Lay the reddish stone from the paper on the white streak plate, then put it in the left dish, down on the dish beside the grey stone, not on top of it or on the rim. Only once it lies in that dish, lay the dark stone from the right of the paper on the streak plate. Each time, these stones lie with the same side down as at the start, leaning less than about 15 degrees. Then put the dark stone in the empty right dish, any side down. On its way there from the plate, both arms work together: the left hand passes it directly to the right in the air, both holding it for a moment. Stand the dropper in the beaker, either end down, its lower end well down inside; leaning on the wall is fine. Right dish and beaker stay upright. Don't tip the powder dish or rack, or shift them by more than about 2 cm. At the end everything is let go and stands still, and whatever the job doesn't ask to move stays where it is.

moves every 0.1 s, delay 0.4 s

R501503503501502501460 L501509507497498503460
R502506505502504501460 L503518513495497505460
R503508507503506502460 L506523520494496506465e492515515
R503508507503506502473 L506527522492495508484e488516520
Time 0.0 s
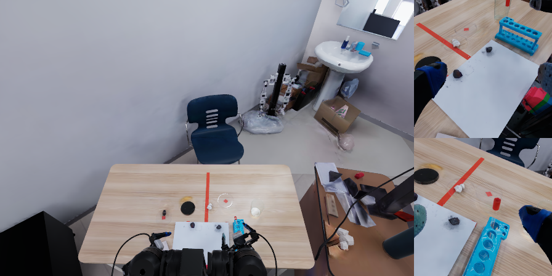C549 R520755335470531590591481537094e545717241 L458752320578528556559498419094e416711245

R502507506502505501485 L506524518493497508494
R502506506502504501495 L505524519494497507500
R502506506503505502500 L505527522493495507500e496520522
R503507506503505502500 L505525521493495507500e496518523
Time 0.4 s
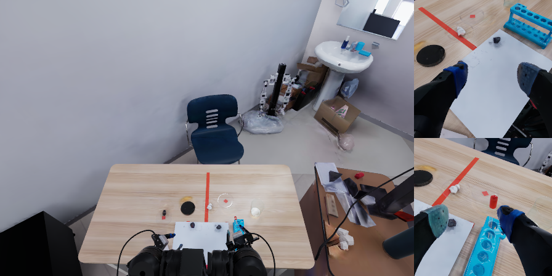C549 R522758337476528593594482529039e543719241 L460762327570542558564497423046e416716249

R502507506503504502500 L506526519492497508500
R503507507503505501500 L505528522492495508500
R502507506503505501500 L505525522493495507500
R501506506502504501500 L505524520493496507500
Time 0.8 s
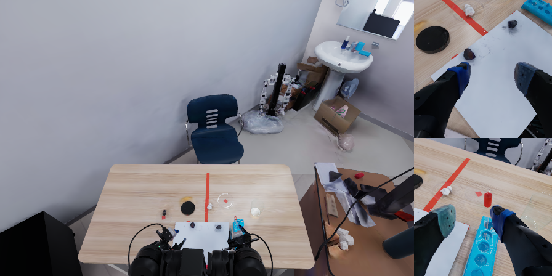C549 R523761339483525595596483522035e540723243 L462772334562554557569497428046e416724257

R501506505502504501500 L504523518494496507500
R501505505502504501500 L504519516495496505500
R501504504502503501500 L503516512495497504500
R500502503 L501510508497498503500
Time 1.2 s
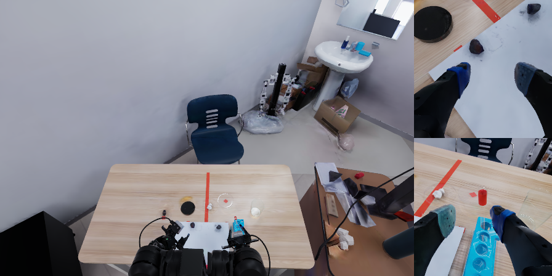C549 R524764342489522597598484515035e537726244 L464783342551567554574498433046e420732265

R500502503502501501500 L501508507498499503500
R500502503 L501509506498499503500
R500502503501502500500 L502508506498499503500
R500501502 L501507505498499502500
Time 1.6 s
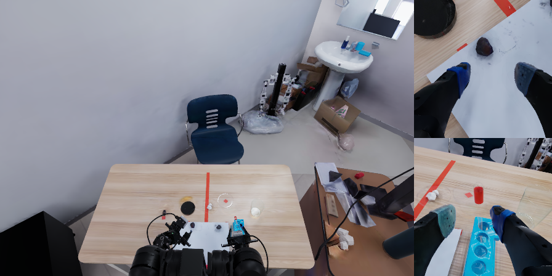C549 R525766343493520598598485510035e534728246 L465789347545573552577498436046e425737271

R500502502501501501500 L501506505498499502500
R500502502501501501500 L500506505498498502500
R500502502502502501500 L501506505498499502500
R500500502 L500504503
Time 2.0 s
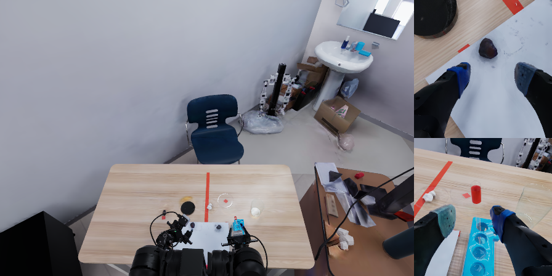C549 R526766344496519598599486507035e533729247 L466792349542576550578499437046e427739274

L500501502
hold
hold
hold
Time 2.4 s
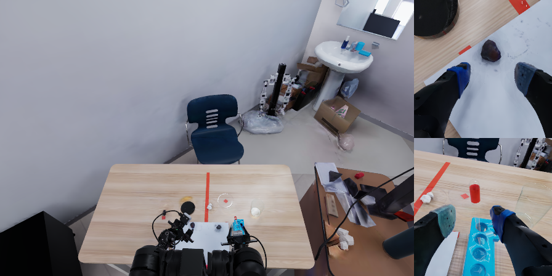C549 R526767344497518598599486505035e532730247 L466794351540578549579499438046e428740276

R499501507 L502505503
R499502513 L504510505
R499502517500499499500 L506513507
R498503517 L506513507
R498503515 L505512507
R498503514 L504511506
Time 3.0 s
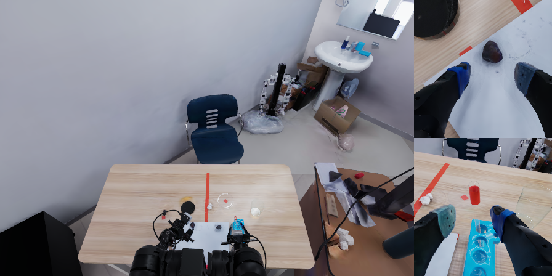C549 R526767347498517599599486505035e532731249 L467796352539578549578499438046e429740277

R499502508500500499466 L502506504500499500460
R499501503500500499466 L501502501500499500460
R499502500499500500480e505500501 L501499500501500500469
R499502500499500500492e505499501 L500500500501500500474
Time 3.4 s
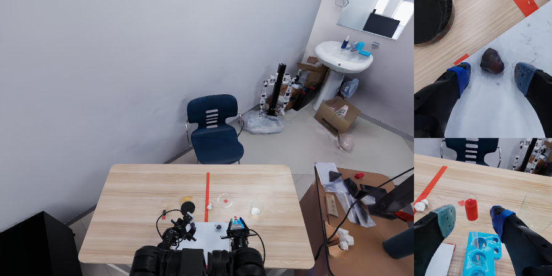C549 R526768353498517599599485505035e532734253 L469801354539578549578499438046e432741280

R499502499499499500493 L500499500500500500474
R500502499499499500494 L500499500500500500474
R500502499
R500493499 L500496500
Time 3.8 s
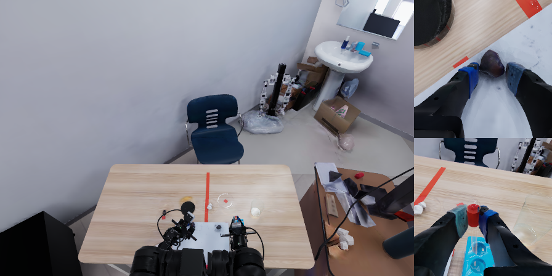C549 R526768354498516599599485504008e532735255 L469802355539578549579500439027e432742281

R499484499 L500492500
R499472499 L499487500
R498466499 L498486498
R499464499 L495485498
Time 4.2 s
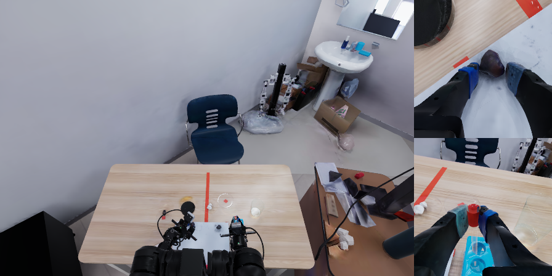C549 R526768354498517599599485505007e533734254 L469801355538578549579500438027e432742281

R499469499 L494487497
R500476499 L495489498
R500486499 L496494498
R501489499 L497495498
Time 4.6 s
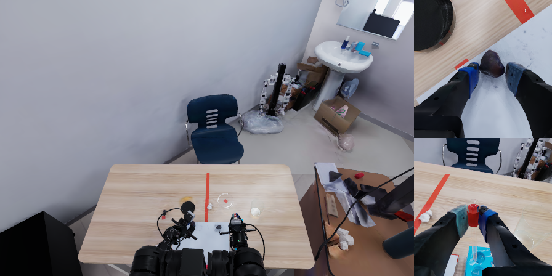C549 R524756354497517598599486506007e534733252 L469797354538578549579500438027e431741280

R501490499 L496496498
R501488499 L497495498
R500490499 L497496498
R501492499 L498497498
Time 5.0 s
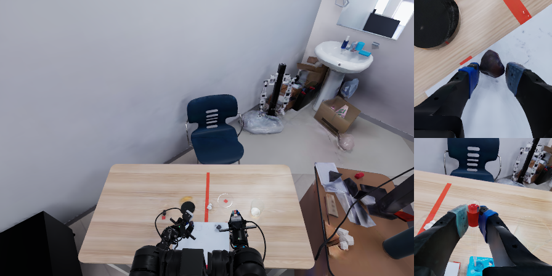C549 R524749354497517598599486506007e535731250 L468794353538578549579500438027e430741278

R501492499 L497497499
R501492499 L497497499
R500492499 L497497499
R500496499 L498498499
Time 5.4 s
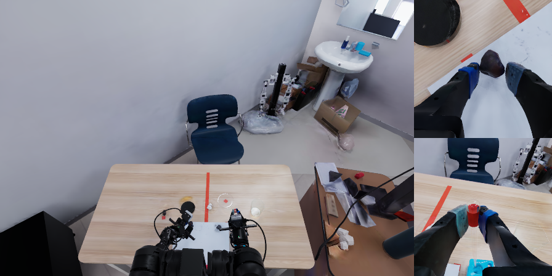C549 R524745354497517599599486506007e535731250 L467793353538578549579500438027e429740277

L498499499
L499499499
L498499499
hold
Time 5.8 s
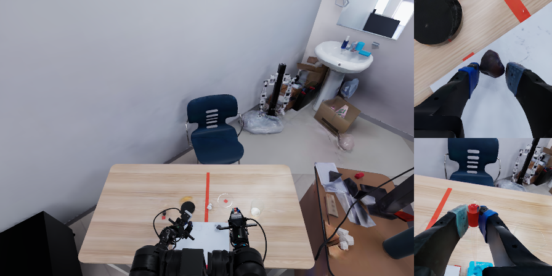C549 R524742354497517599599486506007e535731250 L467792353538578549579500438027e429740277

hold
hold
hold
hold
hold
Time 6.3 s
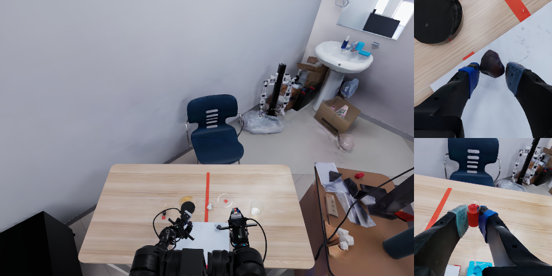C549 R524743354497517598599486506007e536731250 L466792352538578549579500438027e429740276

hold
R504500502500501500494 L491500493500497500490
R508500505500503501494 L482500485500495500490
R511500507500503501494 L473501479500493500490
R511500509500503502494 L471499477500491500490
R511500508500503502494 L471499478500491501490
R511500509500504502494 L472499478500492500490
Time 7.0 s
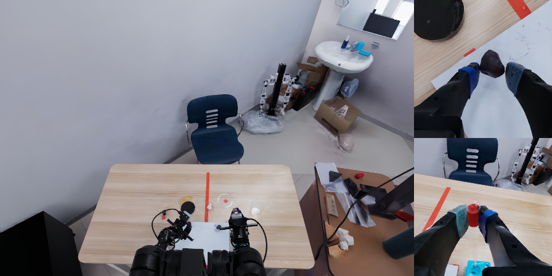C549 R525743354498517598599485504007e536731250 L463792350537578550580500441027e427738273

R513501510500504502494 L471499478500491500490
R514500511501504502494 L469500476500491501490
R509500507501503502494 L482500485500495500490
R509500508500503502494 L481502485500494501490
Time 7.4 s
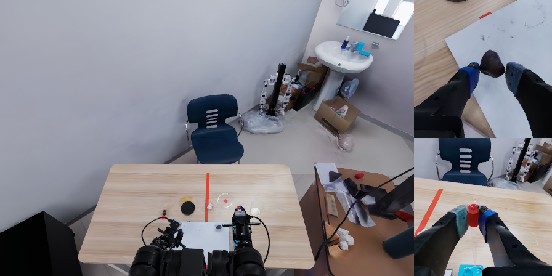C549 R530743357503518598599487500007e536732252 L452791341532578554587499450027e423733264

R513501510500504503494 L476501483501492500490
R516500512500505502494 L470504475499491500490
R519501514500506503494 L471509477499493501490
R522500517500507504494 L473514478500494501490
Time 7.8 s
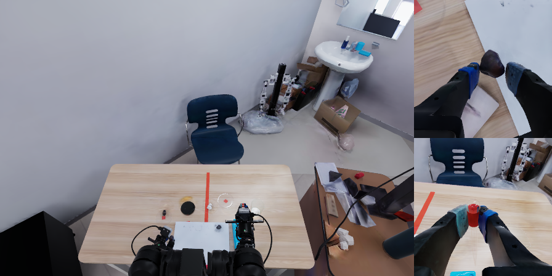C549 R534743359506518598599489495007e536734255 L443791335527578557591500458027e421727256

R525500518501508503494 L479519482499497500490
R525499518501508503494 L484521486
R524500517500508504494 L491514493
R522499516500507504494 L497508498
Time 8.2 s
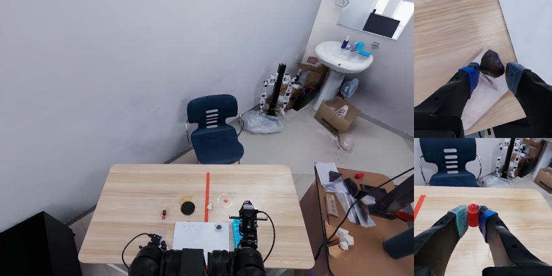C549 R542743364513518597599492488007e536736259 L431794327520577560595500468027e420723252

R514499511501504503494 L502504500
R511500509501503502494 L501502501500500500519
R511500509500503502494 L501501500500500500519
R511499509500504502494 L501501500500500500516
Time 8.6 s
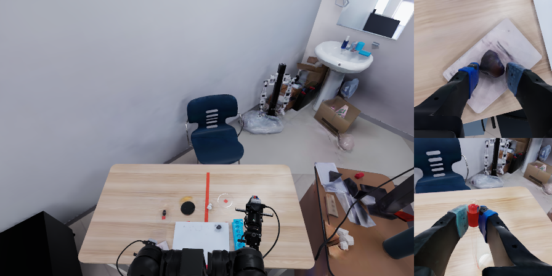C549 R551743370523519595597496478007e536739266 L426799323519578559595500469027e419723252

R507499506
R504500505
R505501505501501501494
R507500505501502501494
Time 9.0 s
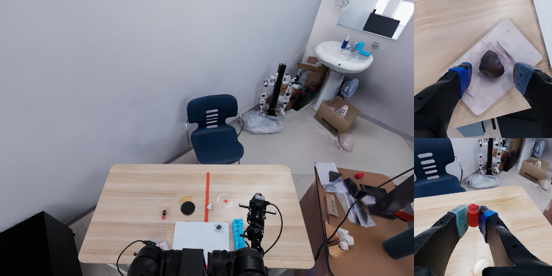C549 R555743373527519594596498473007e537740270 L426799323519578559595500469045e419723252

R506500505
R505499505500502502494
R505499505
R503499504
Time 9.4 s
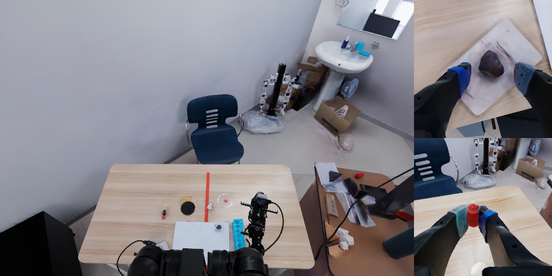C549 R558744374529520594596498471007e537740272 L427800323519578559595500469045e419723252

R501500503
R500500502
hold
hold
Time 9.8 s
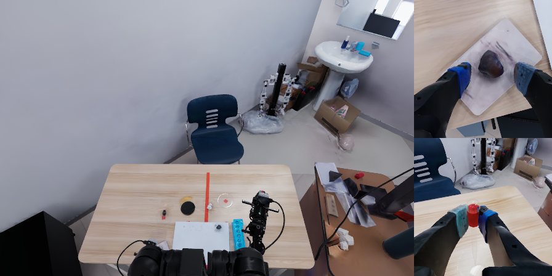C549 R560744375530520593595499469007e537741273 L427800323519578559595500469045e419723252

hold
L500500500500500500460
L500500500500500500460
L500500500500500500470
L500500500500500500474
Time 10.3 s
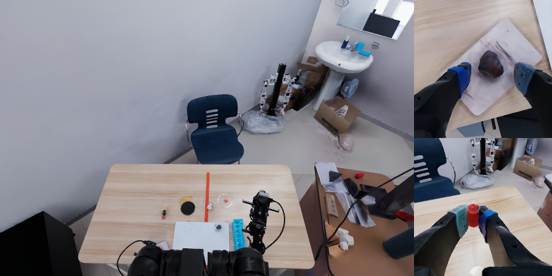C549 R560744375531520593595499469007e537741274 L427800323520578559595500469045e419723252

L500500500500500500474
L500500500500500500474
R500510501499500500494 L500491505500496500490
R501519503497500501494 L499482510500493500490
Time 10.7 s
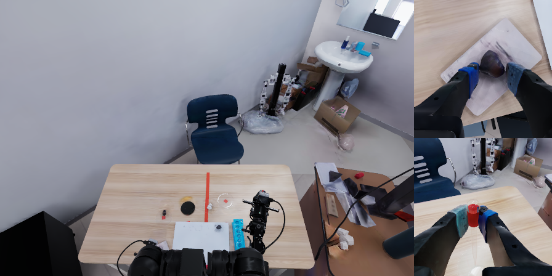C549 R560744375530520593595500469007e537741274 L427800323520578559595500469027e420723252

R500529504494500502494 L499477522501488500490
R499533506494500502494 L497478530501486501490
R499524505496500501494 L500484525502490500490
R498521504496499502494 L499490529503491500490
R498520504496499502494 L498498532500489500490
R498520504495500502494 L499497534501490499490
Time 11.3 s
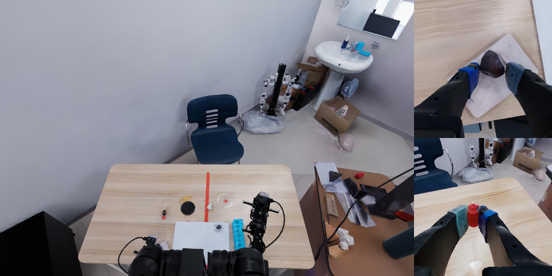C549 R561753377531526591595499468007e537741275 L427794329510580560598500482027e422725252

R498518504495500502494 L500498530501491499490
R498515504496499502494 L499500525500491500490
R498515503496499502494 L500499523500493500490
R498513503496500501494 L499499519500495500490
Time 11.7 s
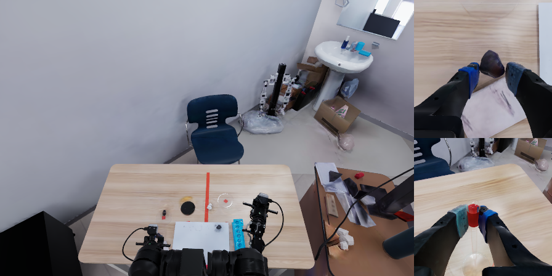C549 R562761378530533589595499468007e537741278 L427791342502578563600501496027e426731258

R497509502 L499500512500496500490
R497507502498499500494 L500501509500496500490
R498506501 L500501508500497500490
R498506501499500501494 L500500508500497499490
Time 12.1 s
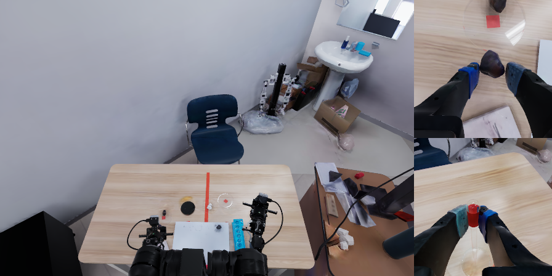C549 R562767379529538588595500468007e537741280 L427791351496578562600500506027e428736265

R498506501498500501494 L499500508
R498505502 L499500507499497500490
R497505502 L499500507499497500490
R497505501499499500494 L500500506
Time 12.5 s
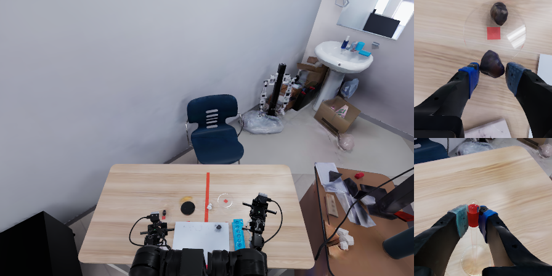C549 R562769379529541586595500468007e537741282 L427791354494578563599500510027e430738269

R497502501 L499500503
R497500501
R497500501
R497500501
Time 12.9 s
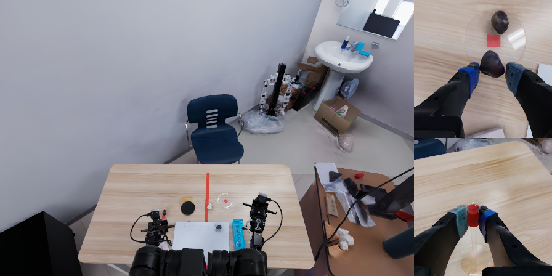C549 R562771380529543586595499468007e537741282 L427791357492578562599499513027e431739271

R497500500
R498500500
hold
R498500500
R498500500
R497500500
R498500500
hold
L501506507
L502510514
L503509512
L503510507
L502511504
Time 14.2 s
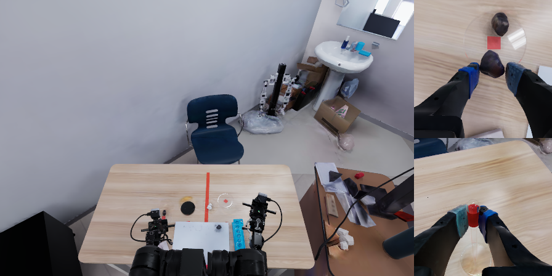C549 R562771380529542586595500468007e537741283 L426792358492579561599500514027e431740273

L503511503
L503508503
L503507501
L502507501
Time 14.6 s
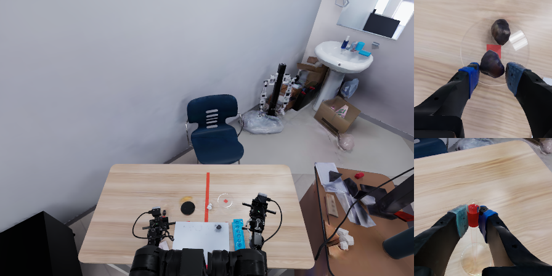C549 R562771380529542586595500469007e537741283 L427796361491579561599500514027e432741277

L502508500
L502508500
L503507500
L503503501
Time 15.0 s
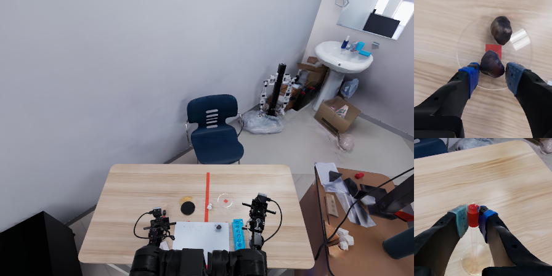C549 R562771380529543586595500469007e537741283 L427799362491579561599500514027e432741278

L503501501
L503500501
L502500500
L502500501
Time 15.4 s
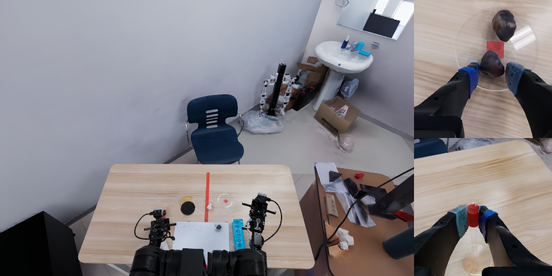C549 R562771380529543586595500469007e537741283 L427801362491579561599500514027e433742279

L502500500
L502500500
L502500501
L502500501
L502500500
L502500500
L502500500
L502500500
L502500500
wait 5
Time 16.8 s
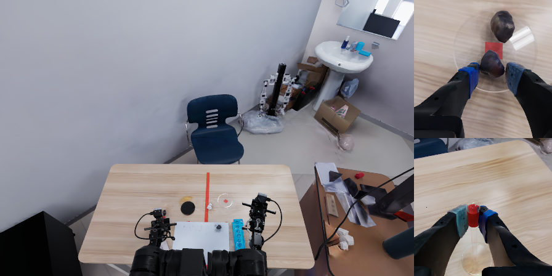C549 R562771380529543586595500469007e537741283 L427801362492578562599500514027e433742279

R500500500500500500530 L500500500501499500515
R500500500500500500530 L500500500500499500515
R500500500500500500523 L500500499500500500513
R500500500500500500505
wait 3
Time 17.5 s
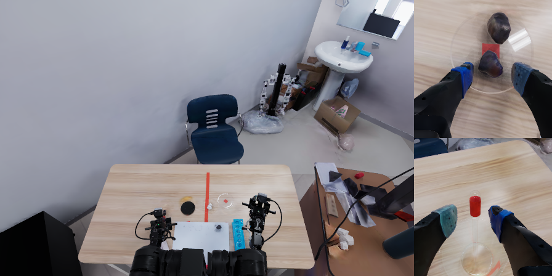C549 R562771380529543586595500469036e537741283 L428801362492578562599499514041e433742279

R498495492 L500489496500506500500
R495490484 L501477492500513500500
R494481477 L504472492500517501505
R496473475 L509473493500518501505
R498469481 L521480497500519500500
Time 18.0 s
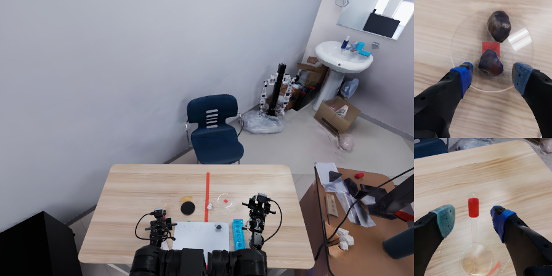C549 R561770380528542586595500469036e537741281 L429800361494578562599499510041e432741278

R499472487 L527486499500519500500
R501483494 L533491501500519500500
R503493498 L533493501500519500500
R504501498 L533494502500519500500
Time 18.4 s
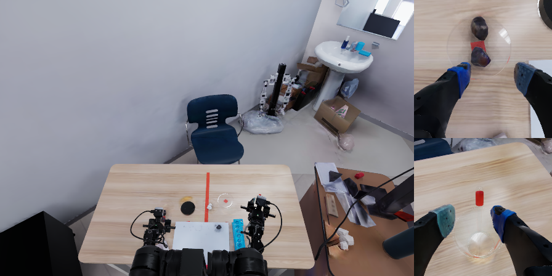C549 R557762372527543586595501470036e537741274 L432790359509578562599500486045e426738274

R504501498 L532496501500519501500
R503501498 L534499500500519501500
R503501499 L536501499500519500500
R503501499 L536503498500519500500
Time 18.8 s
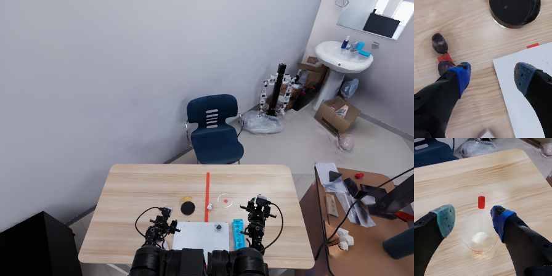C549 R557757370527542587595501470036e537740272 L446787358526578557592499460045e423738276

R503501499 L536505497500519501500
R503501499 L524504498500512500500
R503500499 L523504498500511499500
R503500499 L528506497500515500500
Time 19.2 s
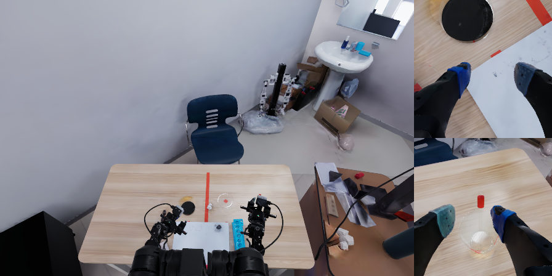C549 R557757370527542587595501470036e537740272 L460787357540578548577500437045e423738280

R502500499 L536507497500519500500
L536507497500519500500
L535507497500519500500e502498528
L534506497500519500500e501497530
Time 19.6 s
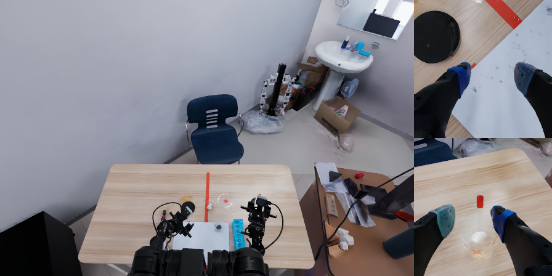C549 R557757370528542586595500470036e537740271 L471789355549578539563500422045e425739286

L519504499500512501500
L515505499500509501500
L519505498500510500500
L522504498500511500500e503495522
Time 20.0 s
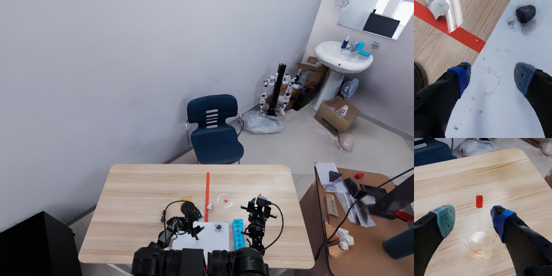C549 R557757370528542586595500469036e537740271 L487792352558577524539500408045e428740293

L513502500500507501500e497493521
L508502501500506501500
L506503501500505501500
L507503500500504501500
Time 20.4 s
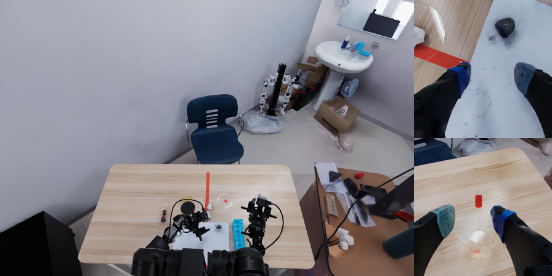C549 R558757370528542586595500469036e538740271 L494793351561577516526500403045e430739300

L509501500500504500500e500494513
L507502500500504500500e498493515
L505502502501504501500
L503503502500503501500
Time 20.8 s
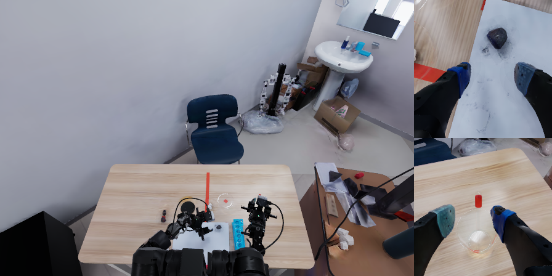C549 R558757370528542586595500469036e538740271 L497794350562578512519499402045e431737306

L503502501
L502500501e499495508
Le497496507
L498500503
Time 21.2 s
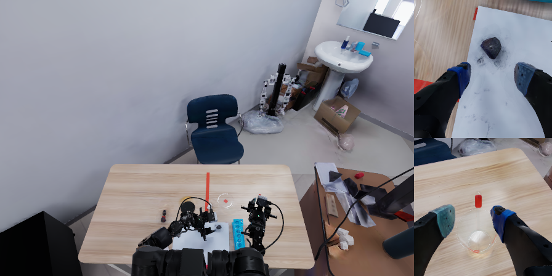C549 R558757370528542586595500469036e538740271 L500795350562578508513500401045e431736310

L498500503
L498500502
L498500502
L498501502
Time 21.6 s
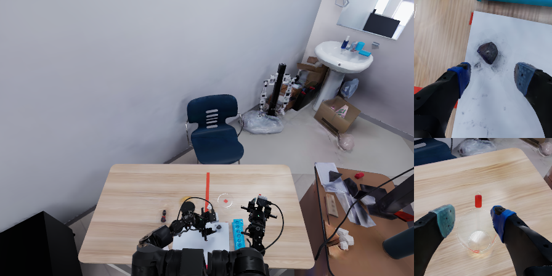C549 R558757370528542586595500469036e538740271 L501794349563578507512499401045e432735311

L499500502
L499500502
L499500502
L499500502
L499500502
L499500502
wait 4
L504505501
L508510502
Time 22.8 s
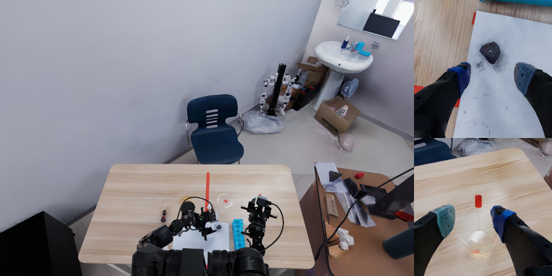C549 R558757370528542586595500469036e538740271 L501794350563578507512500401045e432735312

L512512501
L512513502
L510512502e513498509
L509511502e512497509
L505506501501501501460
L502502500500501500460
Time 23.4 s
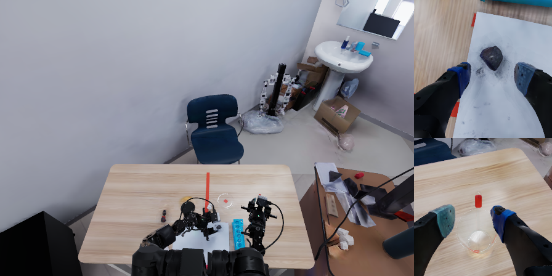C549 R558757370528542586595500469036e538740271 L504799350563578507513499401045e436735313

L501499500500500500469
L501499500500500500475
L501500499500501500475
L501500500500501499475
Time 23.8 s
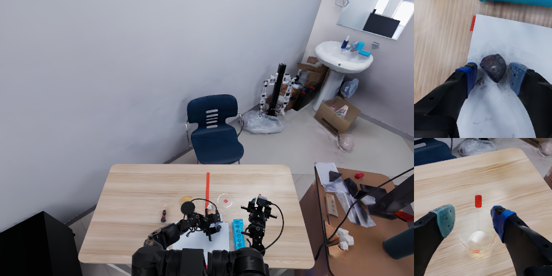C549 R558757370528542586595500469036e538740271 L506802351562578508512500401026e440735315

L500490499
L497481498
L493473496
L490472494
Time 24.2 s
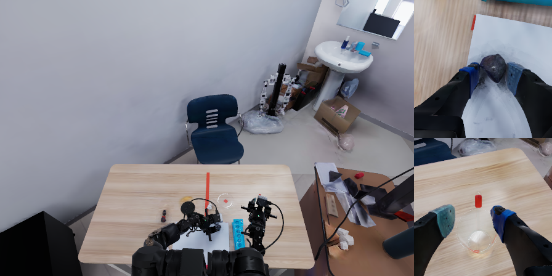C549 R558757370528542586595500469036e538740271 L506802351562578508513500401026e438734315

L494482495
L500492497
L501498498
L501499499
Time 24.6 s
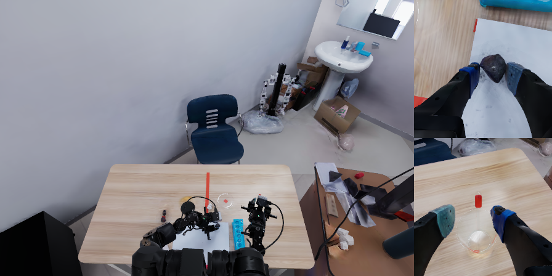C549 R558757370528542586595500469036e538740271 L503794350561579507512500401026e434734314

hold
hold
R494500498499498502508 L491499496500497500490
R487499495498495503508 L481499492500494500490
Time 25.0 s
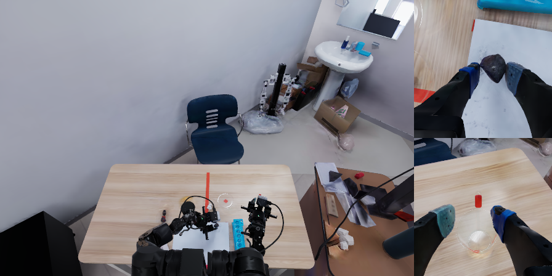C549 R558757370528542586595500469036e538740271 L503792350562578507511500401026e430733313

R482498493498493504505 L470500487500491500490
R480498492498492504500 L467499486500490500490
R482498493498493503500 L471499487500492499490
R481497493498493503500 L471499487500492499490
R479497492497492504500 L469498486500491499490
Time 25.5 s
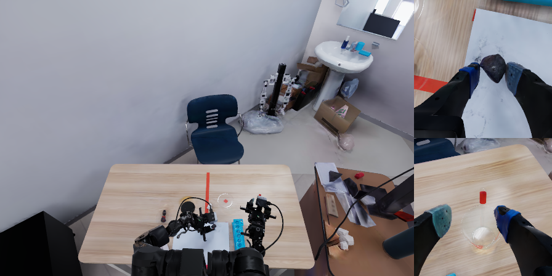C549 R554757368522545586596503474044e538740270 L496792348561578512519501402026e425733309

R479498492497492505500 L466499486500490500490
R479498492498492504500 L467498486500491500490
R479498491498491504500 L467498485500491499490
R478498491497491504500 L466499486500490499490
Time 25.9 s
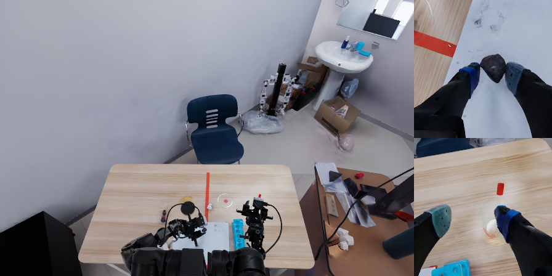C549 R547756366512549586598507483044e538739267 L483792343559578520531501405026e414730301

R480497492497492504500 L466500486500490500490
R478497492498492505500 L467499486500491500490
R479498492498492504500 L467499485500491500490
R479498491498492504500 L465499485500490500490
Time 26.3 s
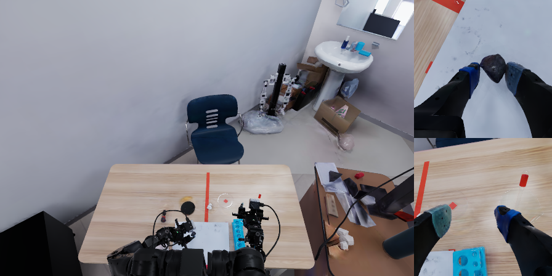C549 R539756362499552585599512493044e539738265 L469792339556578528544500410026e405724293

R479497491498492504500 L465499485500490500490
R478498491497492504500 L466499486500491500490
R478498491497491505500 L466501486500491500490
R478497491498491505500 L465503486499491500490
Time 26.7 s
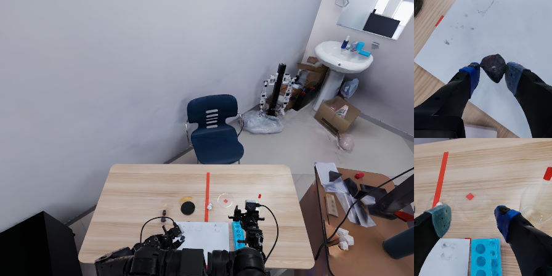C549 R531755360488554583598518503044e540737264 L455792334552578535556500417026e399716288

R480498492498492504500 L465504486499491501490
R475498490497490505500 L468508488500492501490
R471497488497489506500 L471514488500494501490
R469495488497488506500 L476518490499497501490e504509491
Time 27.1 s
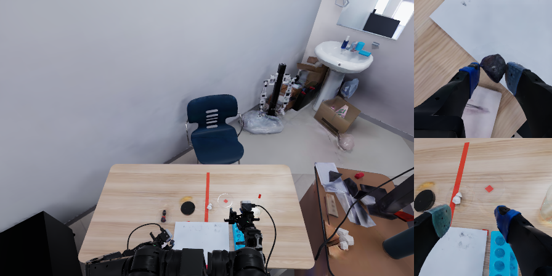C549 R523754357475556579596525513044e540737263 L442792329548577542566499425026e395708285

R469495487497488506500 L484519491e506513491
R470495488497488506500 L492512496
R470495488497488506500 L496507498
R470494489497488506500 L501502500501500499519
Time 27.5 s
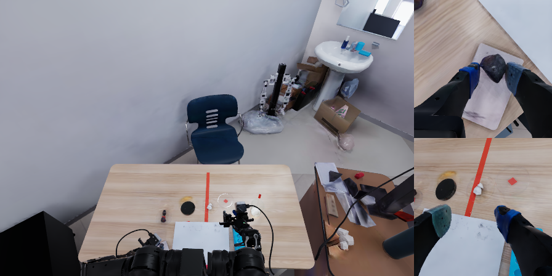C549 R513754352460557572591533524044e541737263 L430796325542578545573500431026e395707283

R471494489497489506500 L502501500501500499519
R481495494499493504500 L502500500500500500516
R484496495499494504500
R484496495499494504500
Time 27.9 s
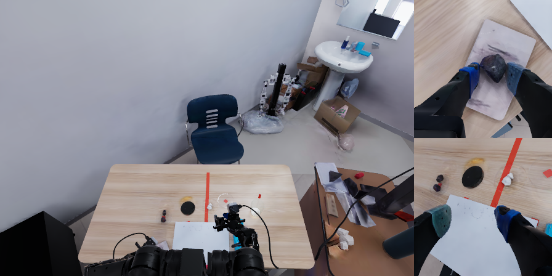C549 R501752348445557561583542536044e541737265 L427800324542578546573500432028e396710282

R484496495499494504500
R486498496499495503500
R491498497499497502500
R492498498499497502500
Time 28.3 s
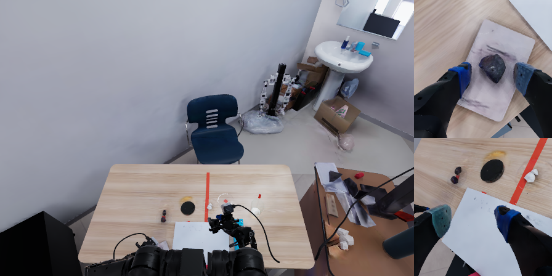C549 R495751345437555554577547543044e541738266 L427800324542578546573500432044e396710282

R492498498500497503500
R491498498500497503500
R491498497499497502500
R490497498499497502500
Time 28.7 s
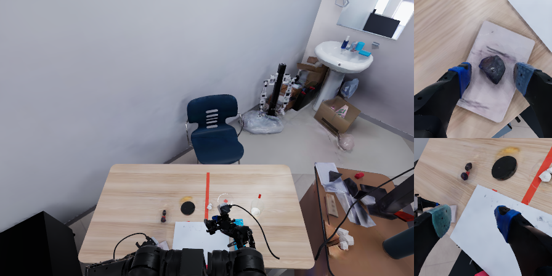C549 R491751344433554550574550545044e540738268 L428800324542578546573500432044e396710282

R493497499
R496498500
R498499501
R498499501
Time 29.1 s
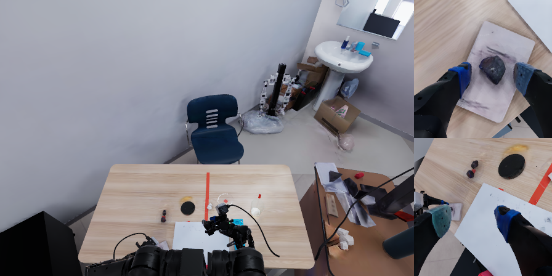C549 R488750342430553547571551548044e540739268 L428800324542578546573500432044e396710282

R498499501
R498499501
R498499501
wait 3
L500500500500500500460
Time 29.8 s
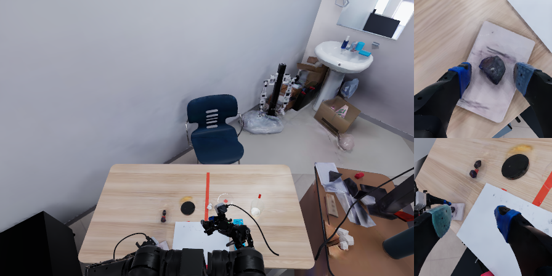C549 R487750343429553546570552549044e540739269 L428800324542578546573500432044e396710282

L500500500500500500460
L500500500500500499471
L500500500500500500475
L500500500500500500475
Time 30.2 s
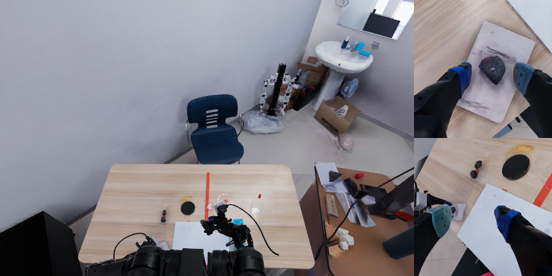C549 R487750343429553546570552549044e540739269 L428800324542578546573500432030e396710282

L500500499500500500475
L504490502505505497490
L508479504509509495490
L512474505511512494490
L516475506512513494490
L521478508512513493490
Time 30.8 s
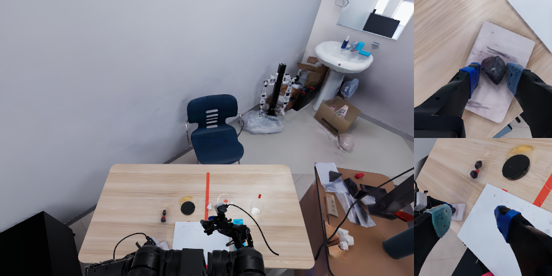C549 R487750343429553546570552549044e540739269 L429798325544576547572501431026e396709282

L522480510512513493490
L524480513513512493490
L525481513513512493490
L526482512512513493490
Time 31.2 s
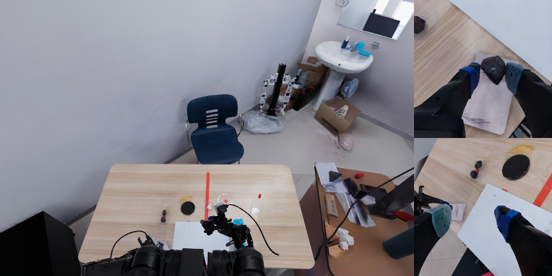C549 R487750343429553546570552549044e540739269 L435789327559564549559507420026e395707283

L526481513512513493490
L524482514513512493490
L524482513513512493490
L524482513512512493490
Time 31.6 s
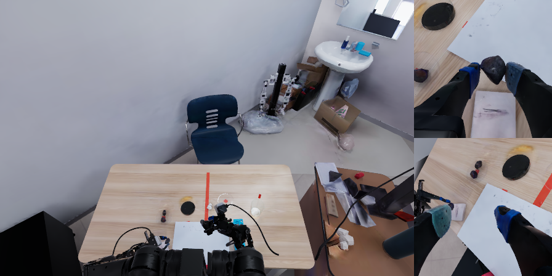C549 R487750343429553546570552549044e540739269 L445781331574549547545517412026e395709284

L524482512512512493490
L524482512513512493490
L524483512512513494490
L525483512512513494490
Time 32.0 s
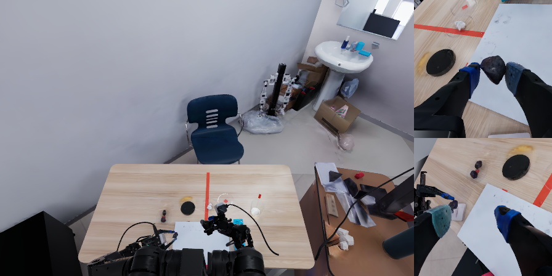C549 R487750343429553546570552549044e540739269 L455774336585533540531529410026e398714286

L525482512512513493490
L525483511512513493490
L524483511512513494490
L524483511512513494490
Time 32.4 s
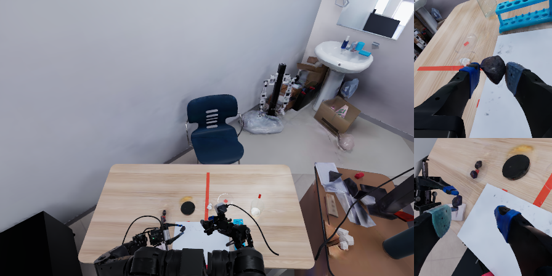C549 R487750343429553546570552549044e540739269 L465766340594519529518543412026e401719291

L524483511512513493490e519514520
L523484511511512493490e520513521
L521484512510510494490
L512490508506506497490
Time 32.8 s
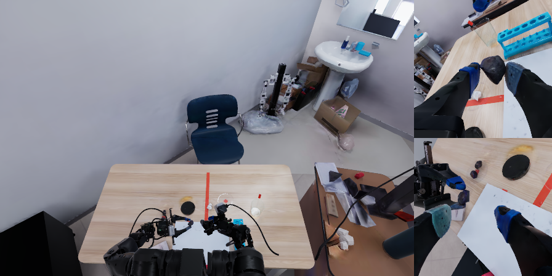C549 R487750343429553546570552549044e540739269 L475759344599506513508557418026e407724298

L504497502502502499490
L500502499
L500502499
L500502499
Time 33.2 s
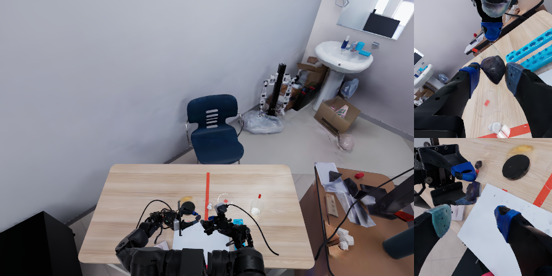C549 R487750343429553546570552549044e540739269 L483753348600496499502567426026e413728304

L499502498
L499502498
L500501498
L500501498
L500501498
L500502499
L500502499
L500501498
L499501498
L500501499
L500501499
hold
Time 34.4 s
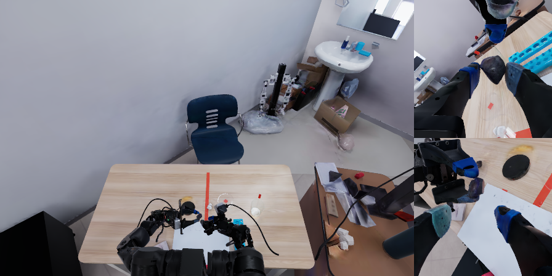C549 R487750343429553546570552549044e539739270 L483753348600496500502567426026e414728305

L500501498
L500501498
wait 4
R495503503
R490506507
R492505506
R493505506
R494505506
R493505506
R495504505
R495504504
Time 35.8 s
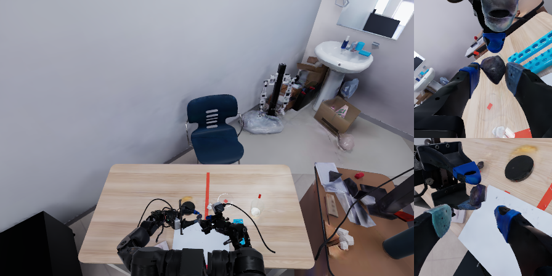C549 R484752345428552546570553549044e537740272 L483753347600496499502567426026e414728305

R495504504
R495504505
R495504505
R497503503
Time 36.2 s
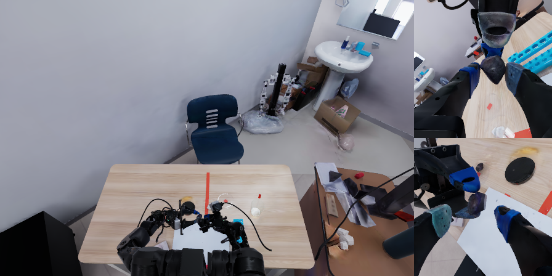C549 R482753346428552546569553549044e536741273 L483753347600496499502567426026e414728305

R499502502500500500460
R501501502500500500460
R501500501501501500470
R500500500501500500481
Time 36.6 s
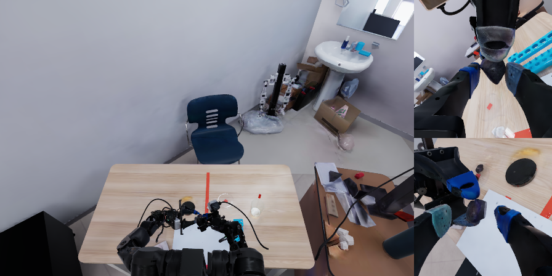C549 R480755348428552545569553549044e535742275 L483753347600496499502567426026e414728305

R500500500501500500481
R500499500501500500481
hold
hold
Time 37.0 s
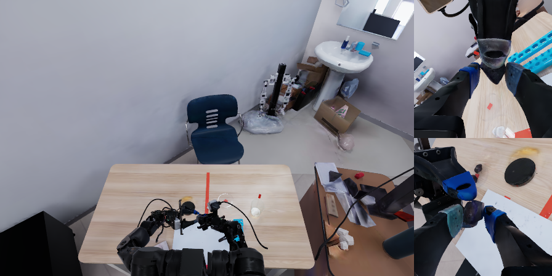C549 R480755348429553546570553548021e534742275 L483753347600496499502568426026e414728305

hold
hold
L500500500500500500518
L500500500500500500518
L500500500500500500515
R501502500
R501502500
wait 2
R512499499499502496490 L495500500
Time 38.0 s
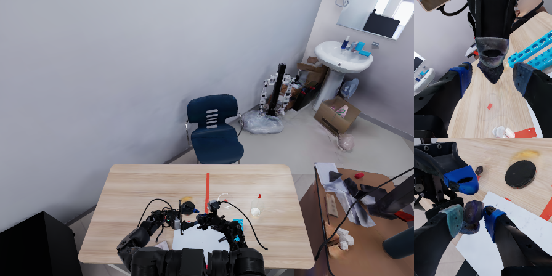C549 R480754348428552546570553549020e535741275 L483753347600496499502567426042e414728305

R522496498500504491490 L490500500
R526504509501505489490 L486500501
R522514519501504490490 L484499501
R520519524500504490490 L486498501
R519520525500505490490 L486495501
R519521526501505491490 L485493501
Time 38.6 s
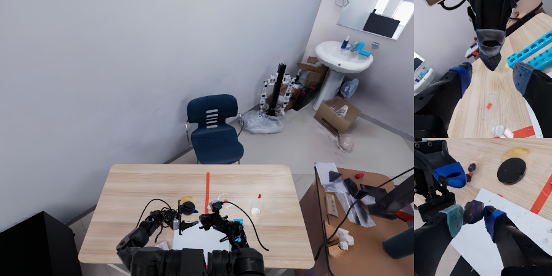C549 R485754348434557549575546547020e536741275 L480754347600496499502567426042e413727305

R518522526501504491490 L484491501
R517522526501504491490 L487489501
R517522527500504490490 L489488501
R517521526500504491490 L491488501
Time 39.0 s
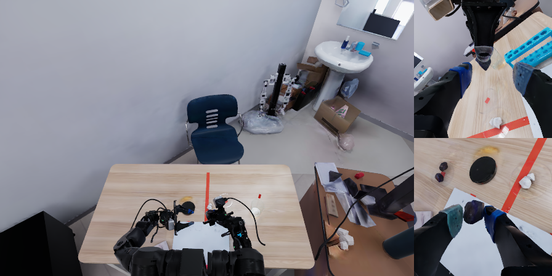C549 R493762357446566553584536541020e538741280 L474753346600497498501567426042e411726304

R517520527501504491490 L492489501
R516521527501504491490 L493489501e493490502
R515521526500503492490 L494490501e493490502
R515521526500504492490 L497495501
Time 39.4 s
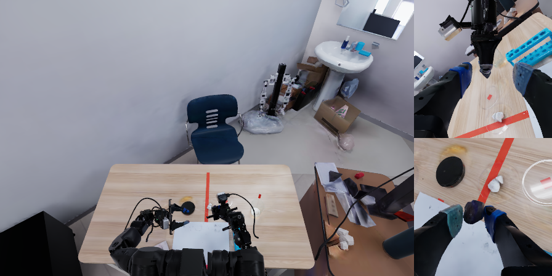C549 R501771367458572555590524536020e538741287 L470750347600498499501567425042e407723304

R516522527500504491490 L499498501
R514521525500504491490
R514522522501504492490
R511523518500503494490
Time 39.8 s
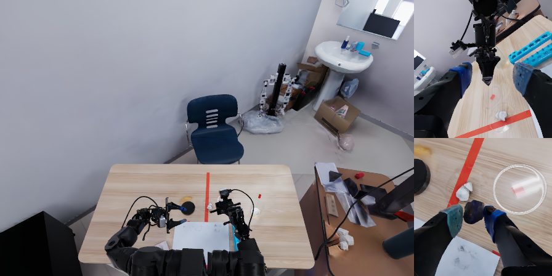C549 R508780377471576558594512532020e537740294 L468746347600497499501567425042e405720304

R508518511499502496490
R505515509
R504514508
R504515506
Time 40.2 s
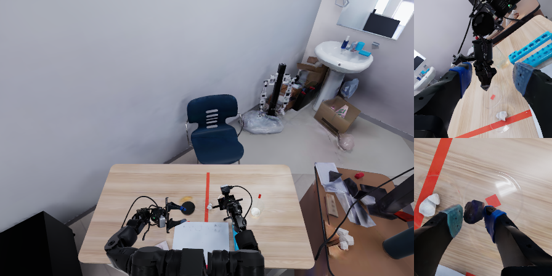C549 R514789385482578559596501528020e535739302 L468746347600497499501567426042e405720304

R503511505
R501509504
R501507503
R501507502
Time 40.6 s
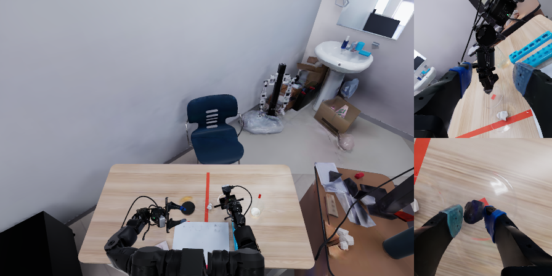C549 R516794388484579559596500526020e533737306 L468746347600497499501567426042e405720304

R501507503 Le498495504
R500506503 Le498495504
R500505503
R499503502
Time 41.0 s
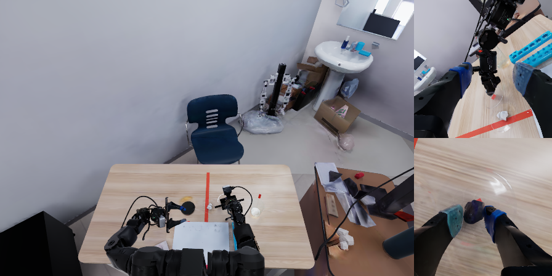C549 R517798389484579559596500526020e532736308 L468746347600497499501567426042e405720304

hold
R499499502
R499498502
R499498501
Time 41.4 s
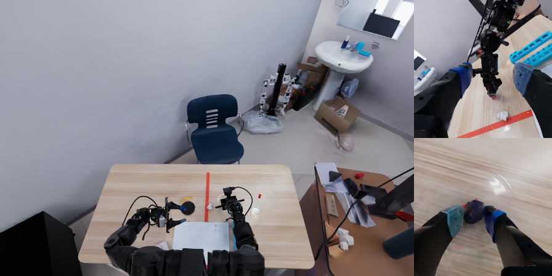C549 R517800389484579559597500526020e531735310 L468746347600497499501567426042e405719305

hold
hold
hold
hold
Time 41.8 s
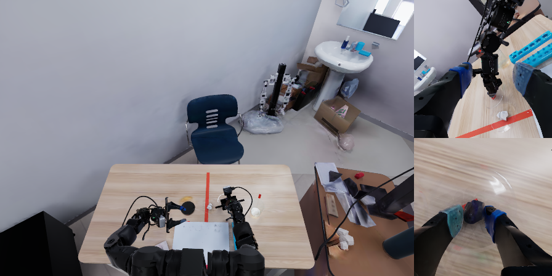C549 R517800389484579559596500526020e531735310 L468746347600497499501567426042e405719305

R500500501500500500520
R500500501500500500520
R500500500500500500517
hold
hold
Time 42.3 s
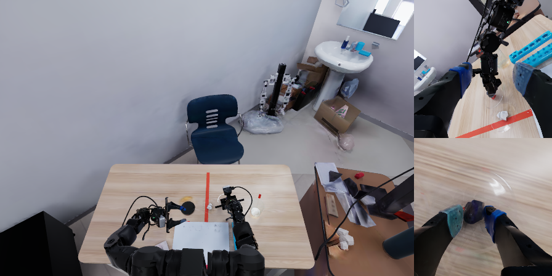C549 R517800390484579559596500526022e531735310 L468746347600497499501567426042e405719305

hold
hold
R501487496
R503474491
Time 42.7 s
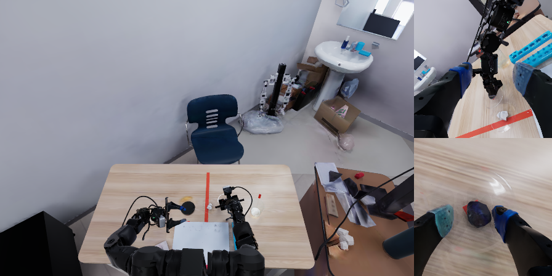C549 R517800389484579559596500526039e532735310 L468746347600497499501567426042e405719305

R506459485
R509451479
R507453479
R505459481
R504478488
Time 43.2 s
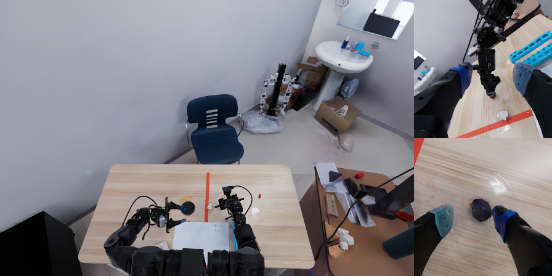C549 R517791386484580558596500527039e535737304 L468746347600497499501567426042e405719305

R502492496
R501501498
R501502498
R501502498
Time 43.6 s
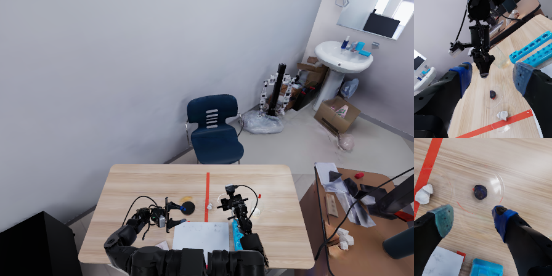C549 R519776380483578560596499528039e540739296 L468746347600497499501567426042e405719305

R501502498
hold
hold
hold
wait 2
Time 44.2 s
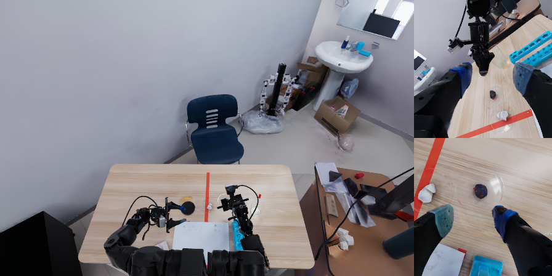C549 R519776379483579559596500528039e540739295 L468746347600497499501567426042e405719305

hold
hold
hold
hold
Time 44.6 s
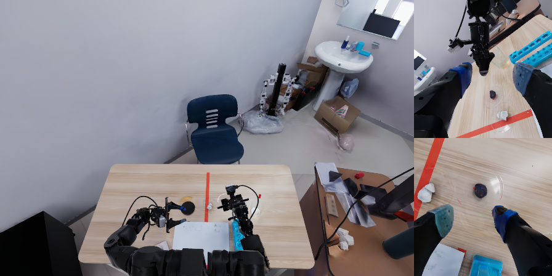C549 R519776379483579559596500527039e541739295 L468746347600497499501567426042e405719305

hold
hold
hold
hold
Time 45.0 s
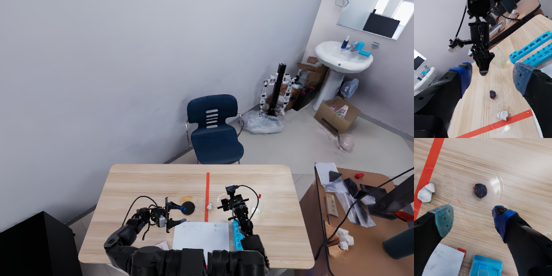C549 R519776379483579559596500527039e541739295 L468746347600497499501567426042e405719305

hold
hold
hold
hold
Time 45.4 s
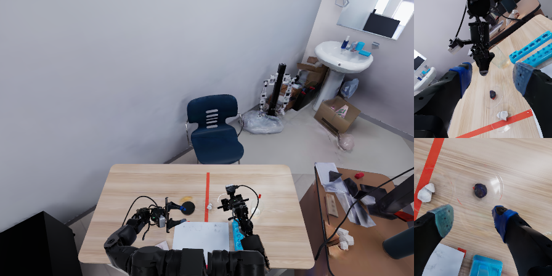C549 R519776379483579559596500527039e541739295 L468746347600497499501567426042e405719305

done
